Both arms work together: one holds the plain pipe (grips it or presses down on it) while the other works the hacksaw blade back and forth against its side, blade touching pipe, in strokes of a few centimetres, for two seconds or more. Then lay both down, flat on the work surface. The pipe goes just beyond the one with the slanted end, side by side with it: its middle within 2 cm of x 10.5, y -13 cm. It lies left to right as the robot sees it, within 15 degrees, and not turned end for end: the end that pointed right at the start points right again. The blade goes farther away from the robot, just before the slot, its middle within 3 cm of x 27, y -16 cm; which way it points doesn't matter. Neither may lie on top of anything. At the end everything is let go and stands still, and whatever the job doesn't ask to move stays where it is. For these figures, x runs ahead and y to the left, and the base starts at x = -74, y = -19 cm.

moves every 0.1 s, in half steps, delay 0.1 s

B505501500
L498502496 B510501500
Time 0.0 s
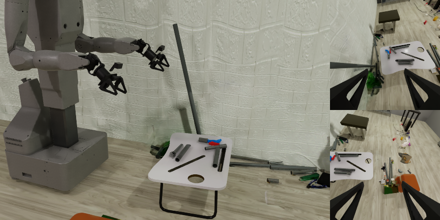C520 R447610614569560461462484409090e310582680 L501611748576560476461512409090e358583799 E500560

L498502496 B515501500
L499502498 B518502501
L497504499 B520502501
B520502501
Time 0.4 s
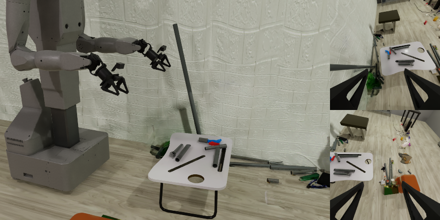C520 R450610612569560461462484409090e313582679 L504611746576560476461512409090e361583798 E500560

B520502500
B520503500
B520503501
B520503501
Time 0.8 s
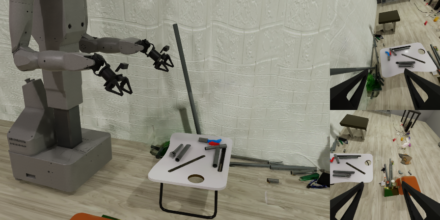C520 R455610611569560461462484409090e318582677 L509611745576560476461512409090e366583796 E500560

B520503501
B520502501
B520502501
B520502501
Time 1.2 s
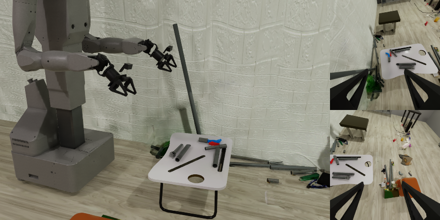C520 R460610609569560461462484409090e323582676 L514611743576560476461512409090e371583795 E500560

B520503500
B520503500
B520503501
B520503501
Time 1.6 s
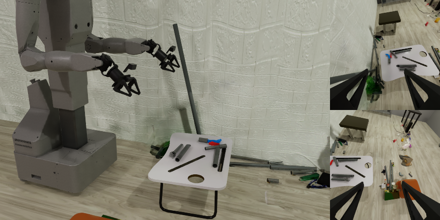C520 R465610608570560461462484409090e328582674 L519611742576560476461512409090e376583793 E500560

B520502501
B520502501
B520502501
B520503501
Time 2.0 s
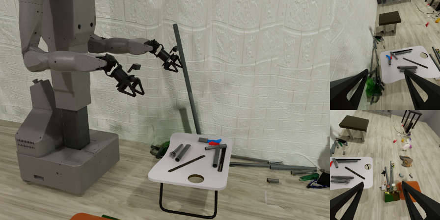C520 R470610606570560461463484409090e333582672 L524611741576560476461512409090e381583792 E500560

B521503501
B521503500
B521503501
B520503501
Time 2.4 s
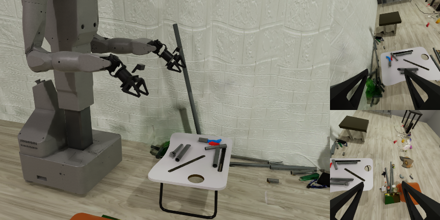C520 R475610605570560461463484409090e338582671 L528611740576560476461512409090e385583790 E500560

B520502501
B520502501
B520502501
B520503501
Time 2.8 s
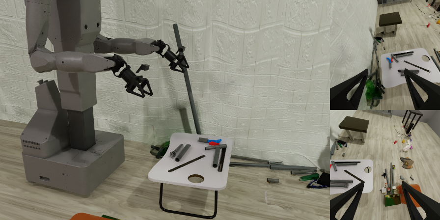C520 R480610604570560461463484408090e343582670 L533611738576560476462512408090e390583789 E500560

B520503501
B520503501
B520503500
B520502500
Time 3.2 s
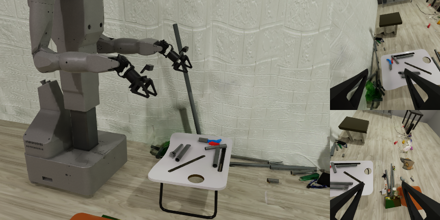C520 R485610603570560461463484408090e348582668 L539611737576560476462512408090e395583787 E500560

B520502501
B520502501
B520503501
B520503501
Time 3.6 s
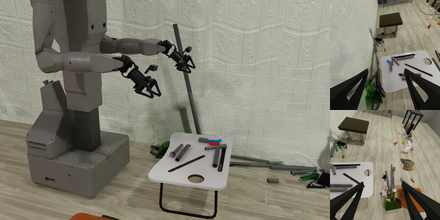C520 R490610601570560462463484408090e352582667 L543611736576560476462512408090e399583786 E500560

B520503501
B520503501
B520502501
B520502501
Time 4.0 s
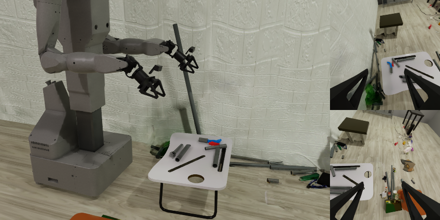C520 R495610600570560462463484408090e358582665 L548611735576560477462512408090e404583784 E500560

B520502501
B520503501
B520503501
B520503500
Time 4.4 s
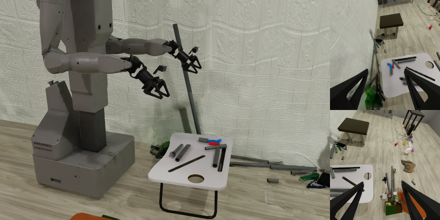C520 R500610599570560462464484408090e363582663 L553611733576560477462512408090e409583783 E500560

B521503500
B521502501
B521502501
B520502501
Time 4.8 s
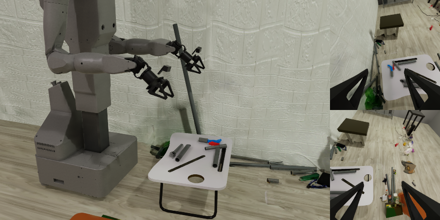C520 R505610597570560462464484408090e367582662 L557611732576560477462512408090e413583782 E500560

B520503501
B520503501
B520503501
B520503501
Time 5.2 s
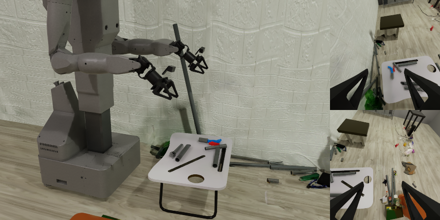C520 R510610596570560462464484408090e372582661 L562611731576560477462512408090e418583780 E500560

B520502501
B520502500
B520502500
B520503501
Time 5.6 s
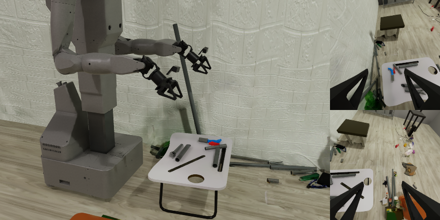C520 R516610595570560462464484408090e378582659 L567611730576560477463512408090e423583779 E500560

B520503501
B520503501
B520503501
B520502501
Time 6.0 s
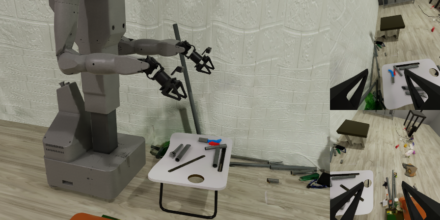C520 R520610594570560462464484408090e382582658 L572611729576560477463512408090e428583777 E500560

B520502501
B520502501
B520503501
B520503501
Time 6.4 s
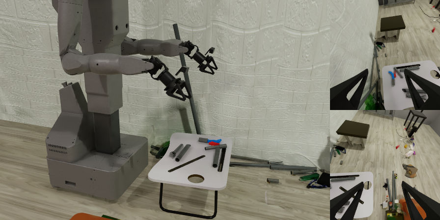C520 R525610592570560462464484408090e387582656 L576611728576560477463512408090e432583776 E500560

B520503501
B520503501
B521502500
B521502500
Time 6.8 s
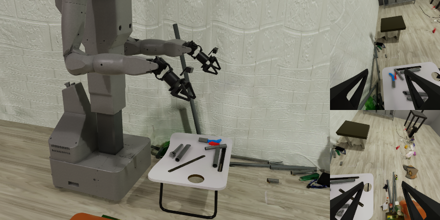C520 R531610591570560462464484408090e393582655 L582611726576560477463512408090e438583774 E500560

B521502501
B520503501
B520503501
B520503501
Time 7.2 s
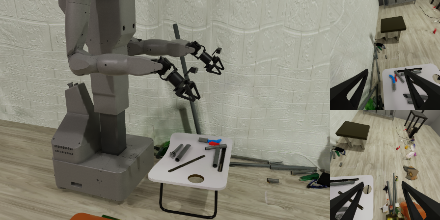C520 R536610590570560462464484408090e398582653 L587611725576560477463512408090e443583773 E500560

B520503501
B520502501
B520502501
B520502501
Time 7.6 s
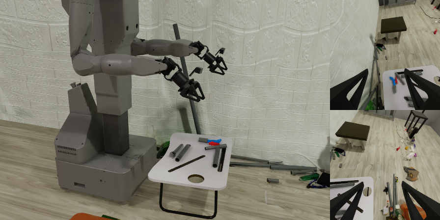C520 R540610589570560463465484408090e402582652 L591611724577560478463512408090e447583772 E500560

B520503501
B520503501
B520503501
B520503501
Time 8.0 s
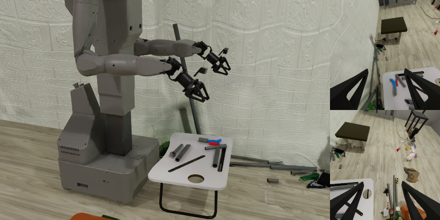C520 R545610588570560463465484408090e407582650 L596611723577560478463512408090e451583771 E500560

B515502500
B510502500
B506501500
hold
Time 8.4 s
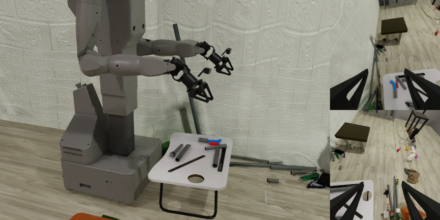C520 R549610587571560463465484408090e410583650 L599611722577560478464512408090e454583770 E500560

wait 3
R500514500e500514500 L500514500e500514500
R500528500e500528500 L500528500e500528500
R500540500e500540500 L500540500e500540500
R500546500e500546500 L500544500e500546500
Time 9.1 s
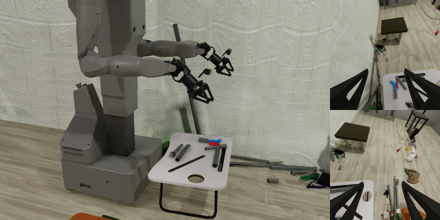C520 R549613587571560463465484408090e410585649 L599614722577560478464512408090e455586770 E500560

R500548500e500546500 L500546500e500546500
R500548500e500546500 L500548500e500546500
R500548500e500546500 L500546500e500546500
R500546500e500546500 L500546500e500546500
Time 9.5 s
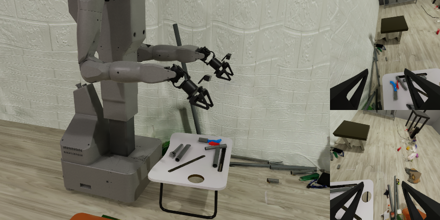C520 R549620587571560463465484408090e410592649 L599621722577560478464512408090e455592770 E500560

R500546500e500546500 L500546500e502546499
R500546500e500546500 L500546500e500546500
R500546500e500546500 L500546500e500546500
R500546500e500546500 L500546500e500546500
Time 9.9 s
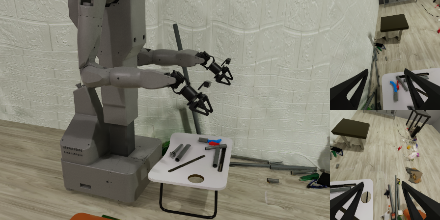C520 R549627587571560463465484408090e410599649 L599628722577560478464512408090e455599770 E500560

R500546500e500546500 L500546500e500546500
R500546500e500548500 L500546500e500548500
R500546500e500548500 L500548500e500548500
R500546500e500546500 L500548500e500546500
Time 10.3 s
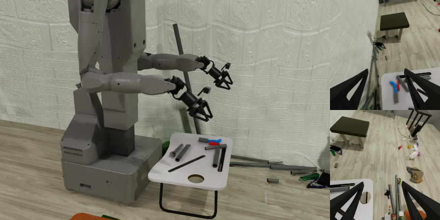C520 R549634587571560463465484408090e410606649 L599635722577560478464512408090e455606770 E500560

R500546500e500546500 L500546500e500546500
R500546500e500546500 L500546500e500546500
R500546500e500546500 L500546500e500546500
R500546500e500546500 L500546500e500546500
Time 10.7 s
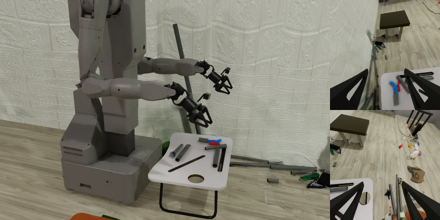C520 R549641587571560463465484408090e410613649 L599642722577560478464512408090e455613770 E500560

R500546500e500546500 L500546500e500546500
R500546500e500546500 L500546500e500546500
R500546500e500546500 L500546500e500546500
R500546500e500546500 L500546500e500546500
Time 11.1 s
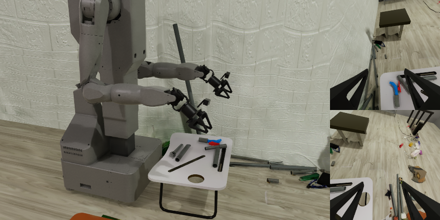C520 R549648587571560463465484408090e410620649 L599649722577560478464512408090e455620770 E500560

R500546500e500548500 L500548500e500546500
R500548500e500548500 L500546500e500548500
R500546500e500546500 L501546502e500546500
R500546500e500546500 L500546500e500546500
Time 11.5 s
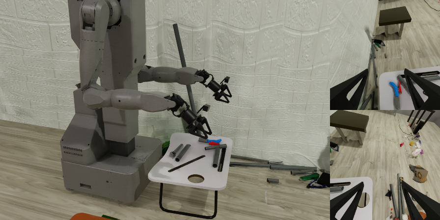C520 R549655587571560463465484408090e410627649 L599656722577560478464512408090e455627770 E500560

R500546500e500546500 L500546500e500546500
R500546500e500546500 L500546500e500546500
R500546500e500546500 L500546500e500546500
R500534500e500534500 L500534500e500534500
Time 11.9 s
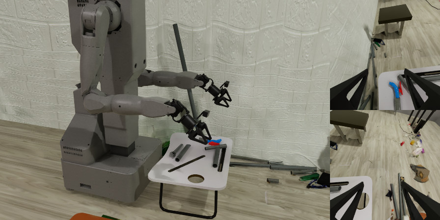C520 R549662587571560463465484408090e410633649 L599663722577560478464512408090e455634770 E500560

R500522500e500522500 L500522500e500522500
R500512500e500514500 L500514500e500514500
R500510500e500514500 L502510499e502514499
R500508500e500514500 L502510499e500514500
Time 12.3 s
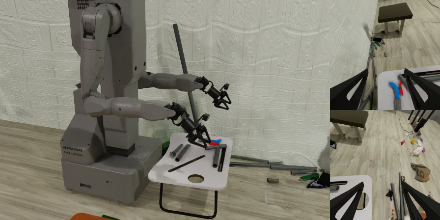C520 R549665587570561463465484408090e410636649 L599666722576560478464512408090e455637770 E500560

R501510502e500514500 L500510500e500514500
R501508502e500510500 L502508499e500510500
R500508500e500512500 L502508499e500512500
R500508500e502512499 L502506499e500512500
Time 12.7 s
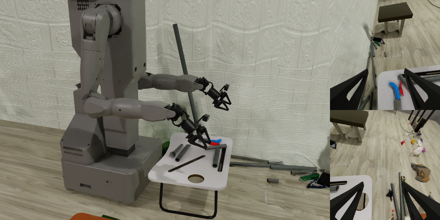C520 R549666587570561463465484408090e410638649 L599667722576561478464512408090e455638770 E500560

R500510500e502514499 L502508499e500514500
R500512500e500514500 L502508499e501514502
R502510499e500512500 L502508499e500512500
R500508500e500512500 L502506499e500512500
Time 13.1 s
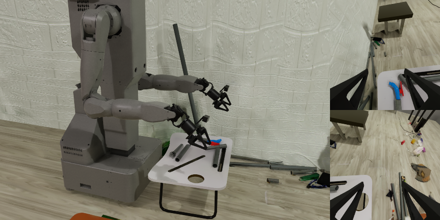C520 R549667587570561463465484408090e410639649 L599668722576561478464512408090e455639770 E500560

R500510500e500514500 L501508497e500514500
R501510502e500516500 L502508499e501516502
R500508500e500514500 L502506499e502514499
R500504500e500508500 Le500508500
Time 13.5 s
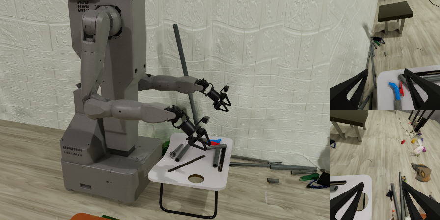C520 R549668587570561463465484408090e410639649 L599669722576561478464512408090e455639770 E500560

Re500506500 Le500506500
Re500506500 Le500506500
Re500506500 Le500506500
hold
hold
hold
L500504500
hold
R500504500 L500504500
R500504500 L500504500
L500504500
R500504500 L500504500
R500504500
R500504500
R500504500 L500504500
R500504500
R500504500 L500504500
R500504500 L500504500
R500504500
R500504500
R500504500
R500504500
L500504500
hold
R500504500
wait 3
R494514517500494506500 L494514489503510501500
R489524534500488513500 L489524481504518505500
R484534553501480519493 L486536473507528506494
R474542557500478523493 L487540477508532505494
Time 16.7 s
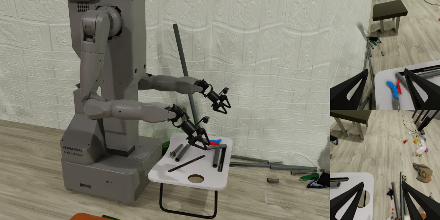C520 R548671593569565468473483405086e408639647 L596673717571563470453512413087e457639774 E500560

R478534538498484518500 L495526487508524503500
R479532536498486518500 L498524488508522503500
R478538549499482520500 L493530477508528503500
R483530545500484517500 L491526476508524504500
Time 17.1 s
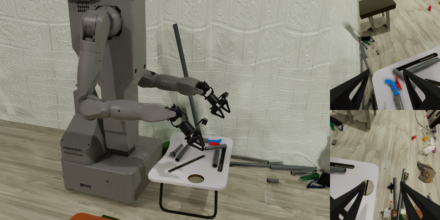C520 R544677603563574476487479403082e405638642 L593679711562567459436513424084e462637782 E500560

R481532541500484517492 L495528487508522504492
R478536545499480520492 L492532479508528505492
R484530536497484516495 L496528482508524504495
R486528535498484518500 L499526485507524502500
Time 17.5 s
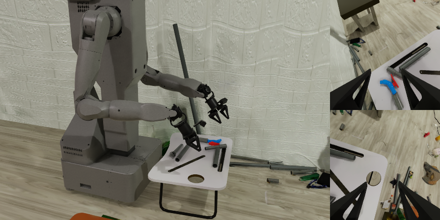C520 R540684614556582484503479402073e403637639 L589685706551572453423514437075e469635787 E500560

R483532541499482520500 L494530479506528504500
R486524544502484516500e527526616 L494522483507522506500e541492517
R486524552502486516491e526532627 L501514485507522502493e542498514
R480544584505480524491e524526604 L499524475507530502493
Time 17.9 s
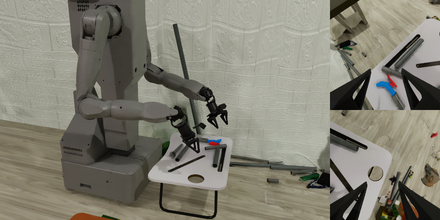C520 R538687616548586486514476404069e405638645 L587690701541575448414513452073e476632790 E500560

R480542576506482521500e517514573 L497528482506524504495
R482542567505484519500 L498528484506522504500
R481544558501482521500 L496532478508528503500
R483534534498484518500e510504515 L497528482508524504500
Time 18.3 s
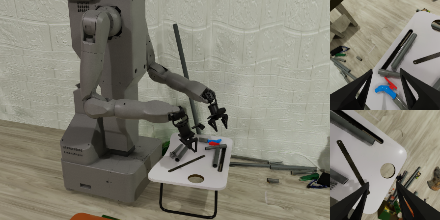C520 R533697632534594495533483407064e408640656 L583699695524580445404510473068e485630789 E500560

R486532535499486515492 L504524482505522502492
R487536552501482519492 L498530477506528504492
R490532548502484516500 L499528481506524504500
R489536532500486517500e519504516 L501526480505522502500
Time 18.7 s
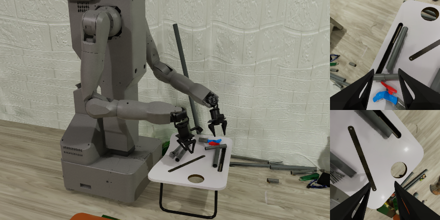C520 R530703643524597500544489411055e410640657 L580704692513583445401508488060e492628786 E500560

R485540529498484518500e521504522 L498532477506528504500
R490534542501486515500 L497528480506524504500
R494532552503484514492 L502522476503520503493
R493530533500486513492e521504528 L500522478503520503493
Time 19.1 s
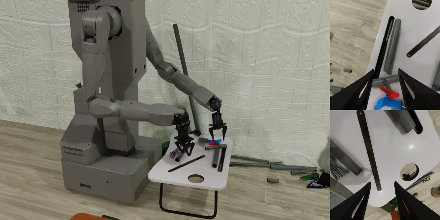C520 R527709649513599500553493416052e413640659 L579709689502585447400505504057e499626782 E500560

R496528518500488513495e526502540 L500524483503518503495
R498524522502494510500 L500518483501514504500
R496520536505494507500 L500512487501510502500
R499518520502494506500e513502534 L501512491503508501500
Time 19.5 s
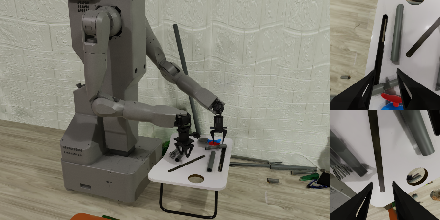C520 R525714652505600500560497420047e417640664 L578714686494586449401502515053e503625776 E500560

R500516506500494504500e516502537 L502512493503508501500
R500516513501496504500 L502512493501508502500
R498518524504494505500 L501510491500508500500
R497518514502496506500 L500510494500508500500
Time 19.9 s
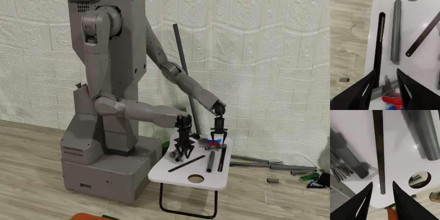C520 R525716653503600500562499422047e419640667 L578716686491586450402502520053e504625774 E500560

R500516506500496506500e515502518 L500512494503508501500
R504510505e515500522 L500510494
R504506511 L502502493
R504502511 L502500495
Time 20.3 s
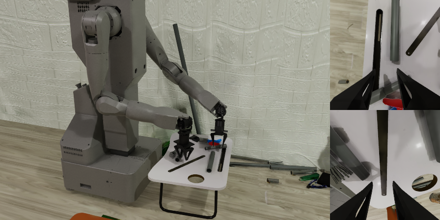C520 R525718653500600500563500423047e420640669 L578718686489587452403500523053e506624772 E500560

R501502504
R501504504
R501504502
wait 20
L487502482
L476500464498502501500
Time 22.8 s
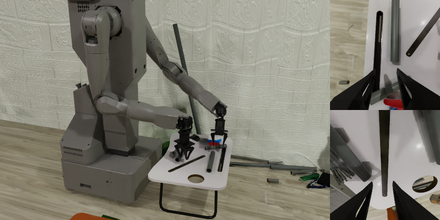C520 R525718654500600500563500423047e421639670 L578717685489587452403501523053e506624771 E500560

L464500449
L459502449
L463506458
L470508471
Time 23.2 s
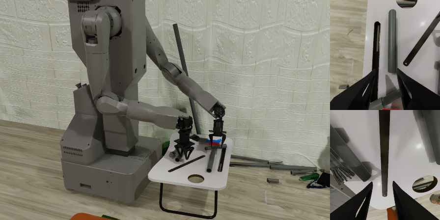C520 R525718654500600500563500423047e421639670 L573715675488586451403501525053e504625768 E500560

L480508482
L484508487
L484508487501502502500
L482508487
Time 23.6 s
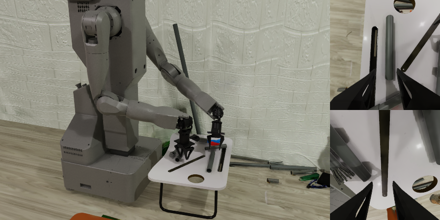C520 R525718654500600500563500423047e421639670 L570716672488586451403501525053e503626767 E500560

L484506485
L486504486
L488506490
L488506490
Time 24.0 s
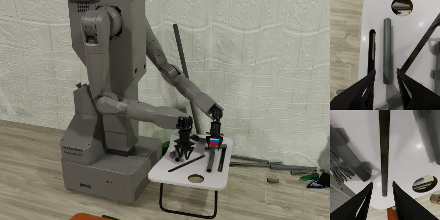C520 R525718654500600500563500423047e421639670 L568715670487586451403500525053e503626765 E500560

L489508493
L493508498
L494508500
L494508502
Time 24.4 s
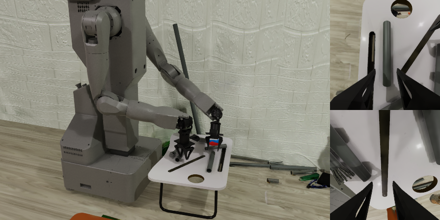C520 R525718654500600500563500423047e421639670 L568715669487586451403500525053e502626765 E500560

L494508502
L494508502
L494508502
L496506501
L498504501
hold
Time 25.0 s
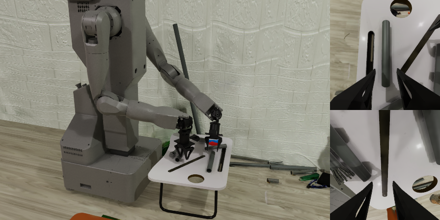C520 R525718654500600500563500423047e421639670 L567716669487586451403500525053e502627765 E500560

L503504501
L503504501
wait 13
R499508498500498500500 L500510500
R500512496500496500500 L501516502
R500512494 L500516500501500497500
R500514494500496500500 L499514498
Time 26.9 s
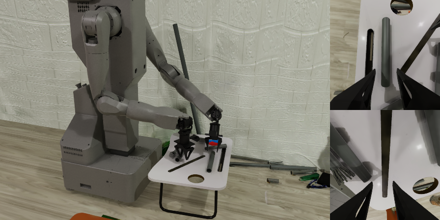C520 R525719654499600501565501424047e421639669 L567718670488587452403500525053e502627765 E500560

R501516491 L500514496
R500516489 L499514496
R499514492497498499500 L500514496
R500514494 L502512495
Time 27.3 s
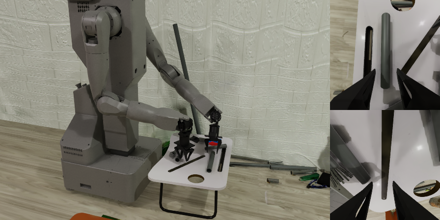C520 R525721654500600501567501425047e421639669 L567721670488587452403500525053e502627763 E500560

R500514494 L502512493
R499516496 L502512493
R500516494 L502514493
R500514496 L502512495
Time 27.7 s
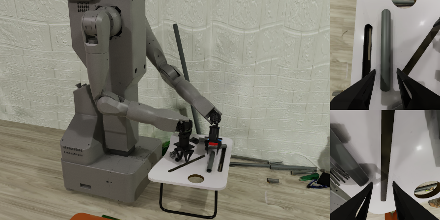C520 R525723653500600500567500426047e422639669 L567723670488587452403500525053e502627762 E500560

R501512497 L500512494
R503514497 L500514494
R504514499 L502514495
R502512499 L502506493
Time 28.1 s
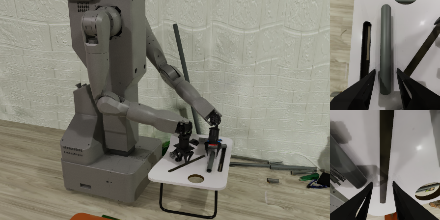C520 R524726652500600500567500426047e422639669 L567726670488587452403500525053e502627760 E500560

R502512499 L502500493
R502514499 L502500495
R502514499 L502500495
R502514499 L502498495
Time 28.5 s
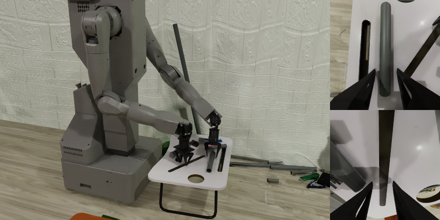C520 R524727652499600500567500426047e423639669 L567726670488587452403500525053e502627759 E500560

R503514501 L502500495
R502514499
R500500500 L500500500
L500500500
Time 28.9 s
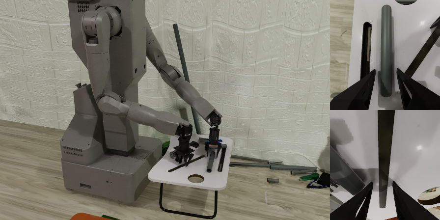C520 R524728652499600500567501426047e423639669 L567726669488587452403501525053e502627759 E500560

hold
R499504498 L499504503
R499508498 L500510504
R497510499 L500514504
R499510498500500500460 L500512504500500500460
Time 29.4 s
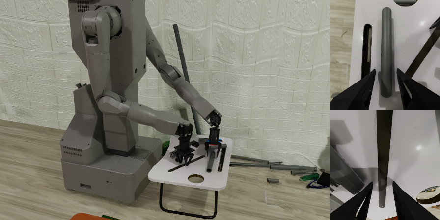C520 R525728652500600500567500425047e423639669 L567726670488587452403501525053e502627759 E500560

R499508503501500502460 L500506500500500500460
R501506502500500500468 L499504498500500500462
R501506497499500498481 L499504498500500500473
R501506497500500500481 L499502498500500500474
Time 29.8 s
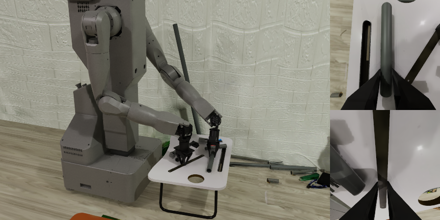C520 R524728653499600501567501425021e423639669 L567726670488587452403501525027e502627759 E500560

R501506497497500499481 L499502498500500500474
R499494498 L499492498
R500482500499498498490 L499482498
R504464488503488497490 L497468503496504501490
R499458481507480495490 L495464515494506502490
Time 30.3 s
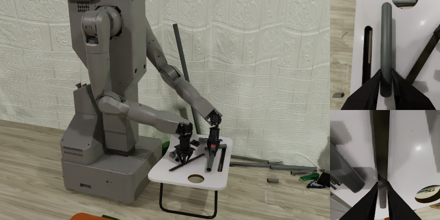C520 R526724654501600502569501428021e422639667 L567722667488586451404502527027e502627761 E500560

R499458451508474493490 L487468533493506505490
R499462434511474494490e479502420 L483470541493506505490
R500472427511474494490e489500419 L477480541493508503490
R503480424506476493490 L480488537493508503490
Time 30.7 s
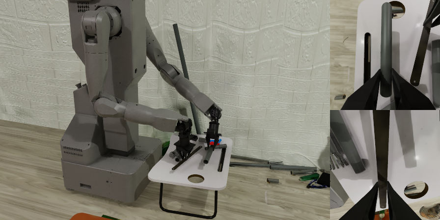C520 R525717645504599510581502442021e419640658 L564714672483584448405501532027e501627769 E500560

R506484442504482494490 L482494530494504502490
R505490462505484496490 L486500525494504502490
R505494473506486498490 L488500519494504502490
R502498471506488498490 L490502519
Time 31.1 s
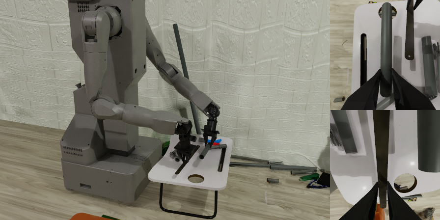C520 R527714636507599515588501452021e419639649 L561713676480581445407501536027e500627775 E500560

R503498473504492499490 L493502515497502503490
R501500474502494499490 L492502514
R501500485502494499490 L495502510
R500500487502494499490 L496504512498500501490
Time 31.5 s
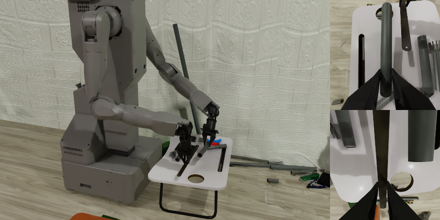C520 R527714632508598517590500457021e419639646 L560713677479580444407501537027e499627777 E500560

R499500485504494499490 L496504512496502501490
R499502481504492499490 L494504513
R500502483 L496504512
R502500489 L497504510
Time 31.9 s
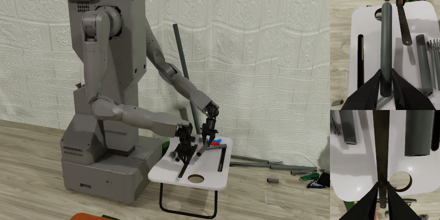C520 R527714630508598519592500461021e419639644 L559713679478580444408501538027e499627778 E500560

R500500496 L498504505
L500504504
L500504504
L500504504
L500504504
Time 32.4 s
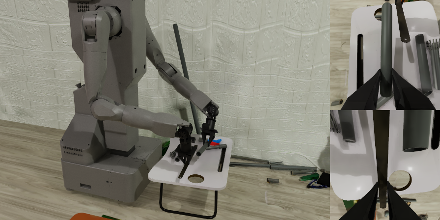C520 R527714630508598519592500461020e420639643 L559713679478579443407501538027e498627779 E500560

hold
hold
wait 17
R518504502
R536504506
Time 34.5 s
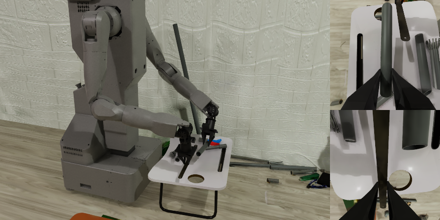C520 R528714629507598519592501461020e422638643 L559713679478579443407501538028e498627779 E500560

R546502521
R547500540
R535502547
R526504540 L497504499
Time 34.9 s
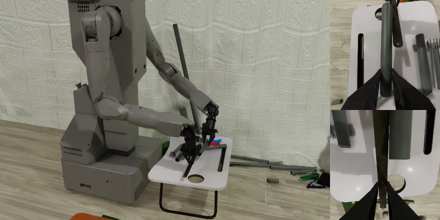C520 R535714634507598520593501463020e426638644 L559712679478579443407501537028e498627779 E500560

R510504509 L497504499
R501504485 L499504498
R489504459
R480506441
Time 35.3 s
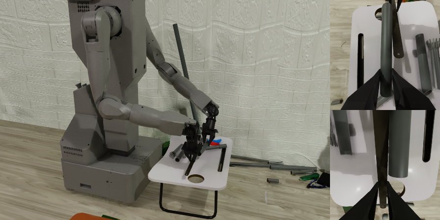C520 R535714635507598521593502463020e427638645 L559712679478579443407501537028e498627779 E500560

R481506443
R485506454 L498504501
R499506492
R510504515 L498504501
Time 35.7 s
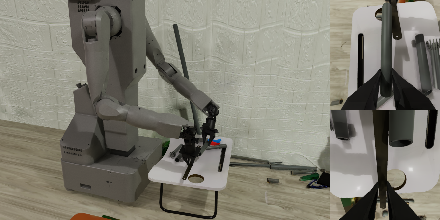C520 R532714626506598520593502463020e426638642 L559712679478579443407501537027e498627779 E500560

R519504540
R527504556e513504517
R529502553e512504515
R523500538
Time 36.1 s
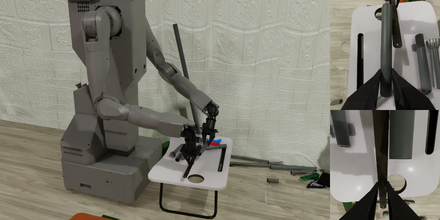C520 R535714635506598520593502463020e427638643 L559712680477579443407501538027e498627779 E500560

R508502505 L502502499
R498504484 L500504500
R490504461
R481504443
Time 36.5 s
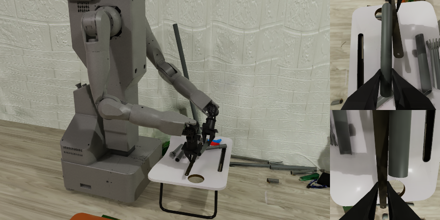C520 R535714635507598521593502463020e427638643 L559712679478579443407501537027e498627779 E500560

R481506443
R485506454
R498506490 L498504501
R508506516
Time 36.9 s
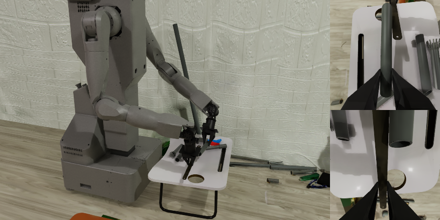C520 R532714626506598520593502463020e426638641 L559712679478579443407501537027e498627779 E500560

R519506540 L501504502
R526504557
R527502554
R526500541
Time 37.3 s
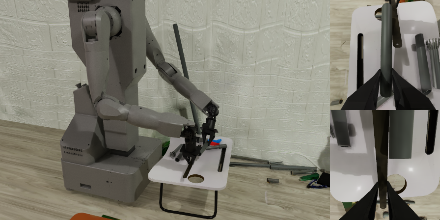C520 R534714635506598520593502463020e427638643 L559712680477579443407501538027e498627779 E500560

R511502507 L502504499
R500502483
R489504459
R480506441
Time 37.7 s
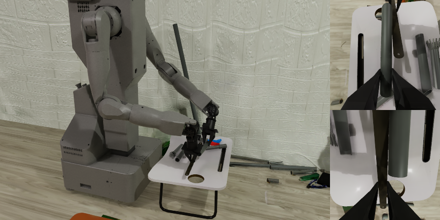C520 R535714635507598521593502463020e427638643 L559712679478579443407501537027e498627779 E500560

R480506446e480500465
R484506457e484500470
R497506486
R509504514
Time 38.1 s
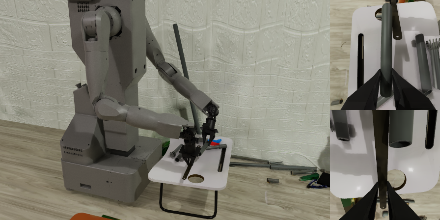C520 R531714626506598520593502463020e425637639 L559712679478579443407501537027e498627779 E500560

R516504532
R520504537
R519502533
R517502523
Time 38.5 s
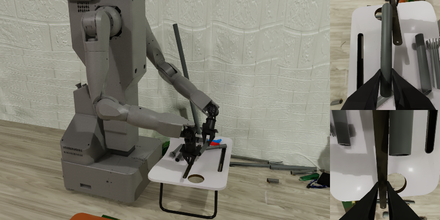C520 R534714632506598520593502463020e426638641 L559713680478579443407501537027e498627779 E500560

R513504517
R513504517
R513502517
R513502518
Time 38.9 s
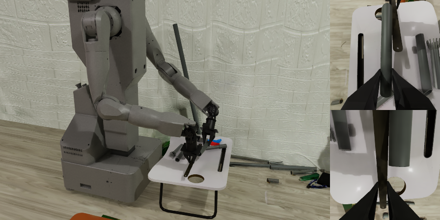C520 R534714634506598520593502462020e427638642 L559713680478579443407501537027e498627779 E500560

R515502518
R511504511
R508502505
R507502502
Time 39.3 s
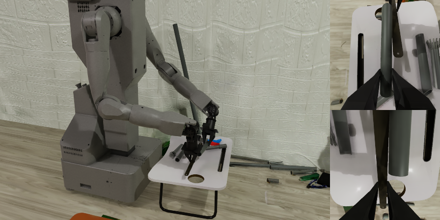C520 R535714636506598521593502463020e428638643 L559713680478579443407501537027e498627779 E500560

R507502502
R507502502
R507502502
R506502500
R506502500
R504502500
R504502500
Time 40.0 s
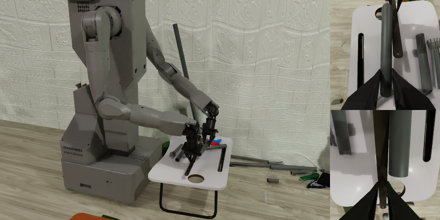C520 R536714637506598520593502462020e428638643 L560713680478579443407501537027e498627779 E500560

R504502500
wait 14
R484484502 L501512497
R470464505497498499490 L503520497
R477448502493496498490 L496526508506502498490
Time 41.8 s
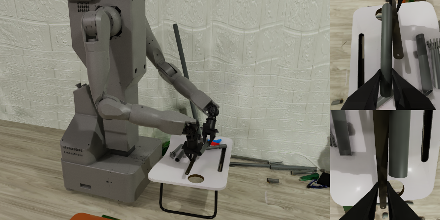C520 R536709638509598519592499462020e426638643 L560713680477579443407501538027e498627779 E500560

R482452492488492502490 L491524510507500495490
R514480492489490504490 L487510516506498493490
R542504499491492505490 L481504524506496493490
R561514496491492504490 L479504536506496493490
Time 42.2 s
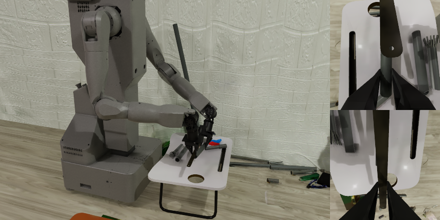C520 R540703635510599511593494465020e428637641 L553715681476581447409499541027e496628781 E500560

R561520515491492504490e568490500 L481510539506496493490
R554530531493492503490e566490509 L482510537506496493490
R526530524496496506490 L495506521504496494490
R525530527496496506490 L496504518502496495490
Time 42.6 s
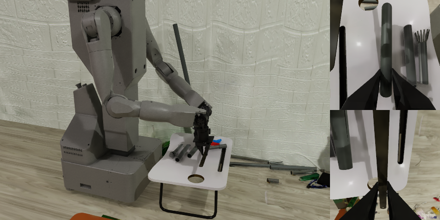C520 R554705638512599505594490469020e440635642 L547717688477584451409498541027e493628788 E500560

R533538530494494507490 L493506522504496494490
R521534522496496508490 L498504518502496493490
R523530534500496504490 L501512519502496495490
R524542540497494503490 L504516516502496495490
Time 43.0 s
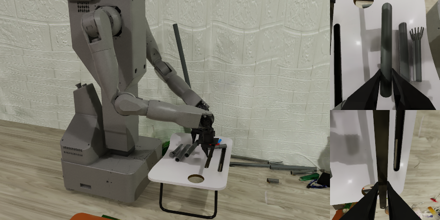C520 R562709642513599502595488471020e449633646 L544717691477585452409498540027e491627792 E500560

R519558544494494507490 L503516514504496494490
R515554550496494508490 L502516512504496492490
R509538541500496506490 L506512511502496493490
R503534525500498506490 L509518507
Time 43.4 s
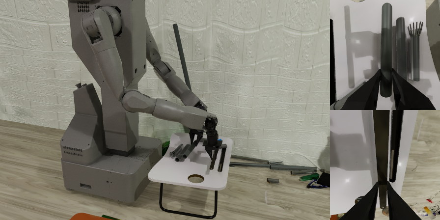C520 R568717650512599499596488473020e457630651 L541719693478586454409498541027e489627793 E500560

R496538517 L514522503
R487542511500498506490e516494498 L515522501
R483538511500498506490e511498494 L515520499
R484532508500498506490 L515514494
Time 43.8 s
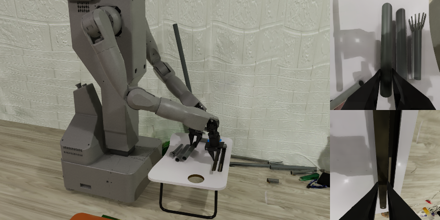C520 R570722653513599498596487474020e462628653 L542723695479587455408498540027e489628793 E500560

R485524499500498506490 L514508493
R484522502501498508490 L515510494
R481526505503498507490 L518512496
R484528508502498506490 L518514496
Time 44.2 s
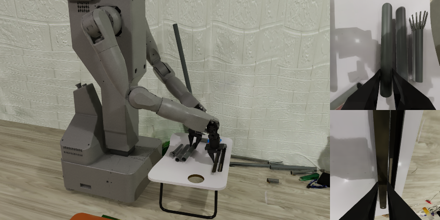C520 R570725651513599496596487474020e464627653 L541725695478586455408498540027e489628792 E500560

R481530507502498506490 L517512494
R479524508503500507490 L519506493
R481516505503500507490e498504490 L519502493
R483512506502498506490e496504491 L521500492
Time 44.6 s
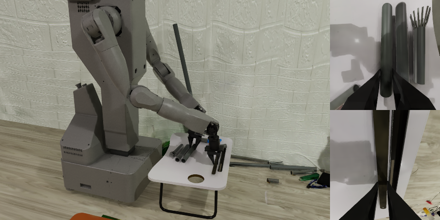C520 R570727652512599497596488473020e465626654 L541726695478586455408498540028e488628791 E500560

R485512499 L519500493
R482514496 L516500496
R480516497502500506490 L508502499
R482514498 L506504500
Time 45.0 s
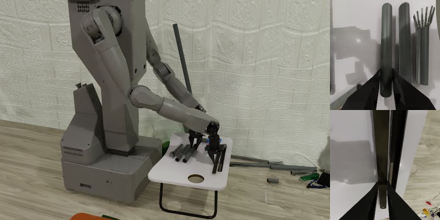C520 R570726652512599497596487474020e465626653 L542726694480587454408500539028e489628791 E500560

R487510500 L502502499
R490510502 L502502499
R495508504
R499504503
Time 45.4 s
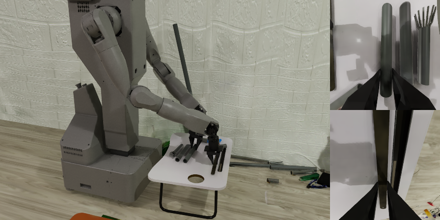C520 R569727652511599497596489474020e465626653 L543726694481587454408500539028e489628791 E500560

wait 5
L500504500
L500504500
hold
L500504500
L500504500
L500504500
hold
hold
hold
R500504500500500500514 L500504500500500500514
R500504500500500500513 L500504500500500500511
R500502500500500500512 L500504500500502500510
hold
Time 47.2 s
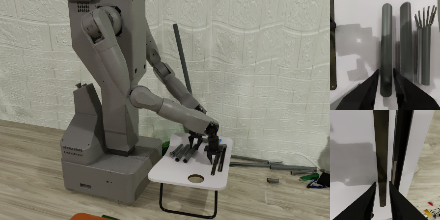C520 R569727652511599497596489474032e465626653 L543726694481587454408500539037e489628791 E500560

L498504501
R498504501 L498504501
R498504501 L496504501
R500486500 L496486501
R499468498 L498468501
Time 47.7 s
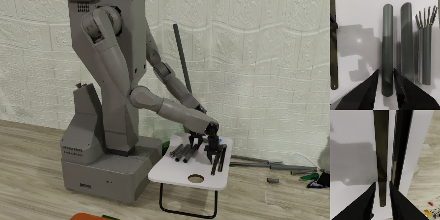C520 R569726653510599498596490474032e463627652 L543725693481586454408501540037e489628792 E500560

R498442484499500498510 L498440501500500500511
R491426471497500499510 L502428510503498501511
R481428445497500499516 L502428512503498501516
R475438428497500499511 L501436508500498500511
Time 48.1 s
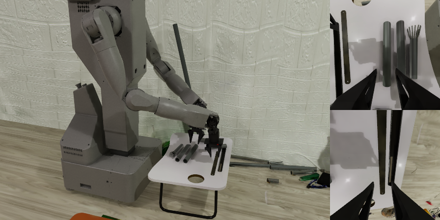C520 R568712650511599499596489475046e458629646 L543711693481587454408500540051e490626796 E500560

R480468448497500499506 L498466505500500500507
R489494470e488504473 L495494508
R496508495e500502489 L495510510
R501504508 L495510508
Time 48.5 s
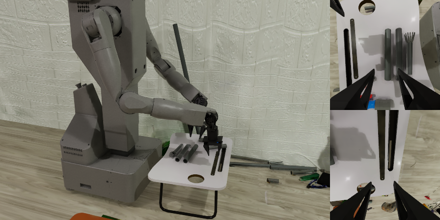C520 R564708642510599498596490475051e453630640 L544705692481586453408501540057e491625799 E500560

R504500500 L497510508
R504500500 L496508506
R504502499 L497506503
hold
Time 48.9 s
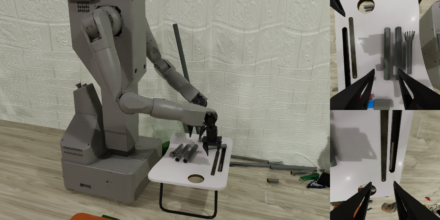C520 R564708643510599498596490475051e452630640 L543706693481587454408501539057e490625800 E500560

hold
hold
hold
hold
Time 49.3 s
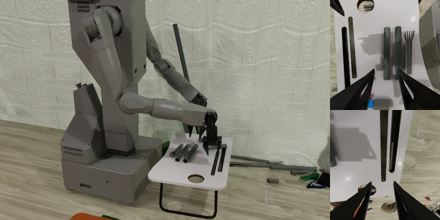C520 R564708643510599498596490475051e452630640 L543706693481587454408501539057e490625800 E500560

hold
hold
hold
hold
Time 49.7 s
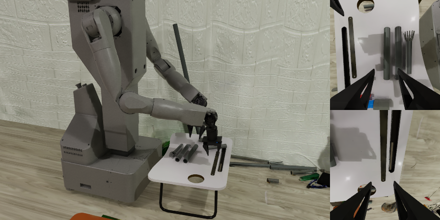C520 R564708643510599498596489475051e453630640 L543706693481587454408501539057e490625800 E500560

hold
hold
hold
hold
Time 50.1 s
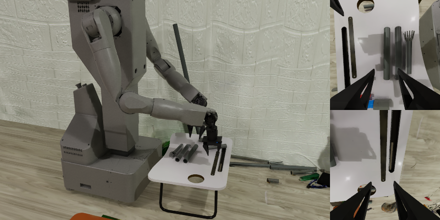C520 R564708643510599498596489475051e453630640 L543706693481587454408501539057e490625800 E500560

done
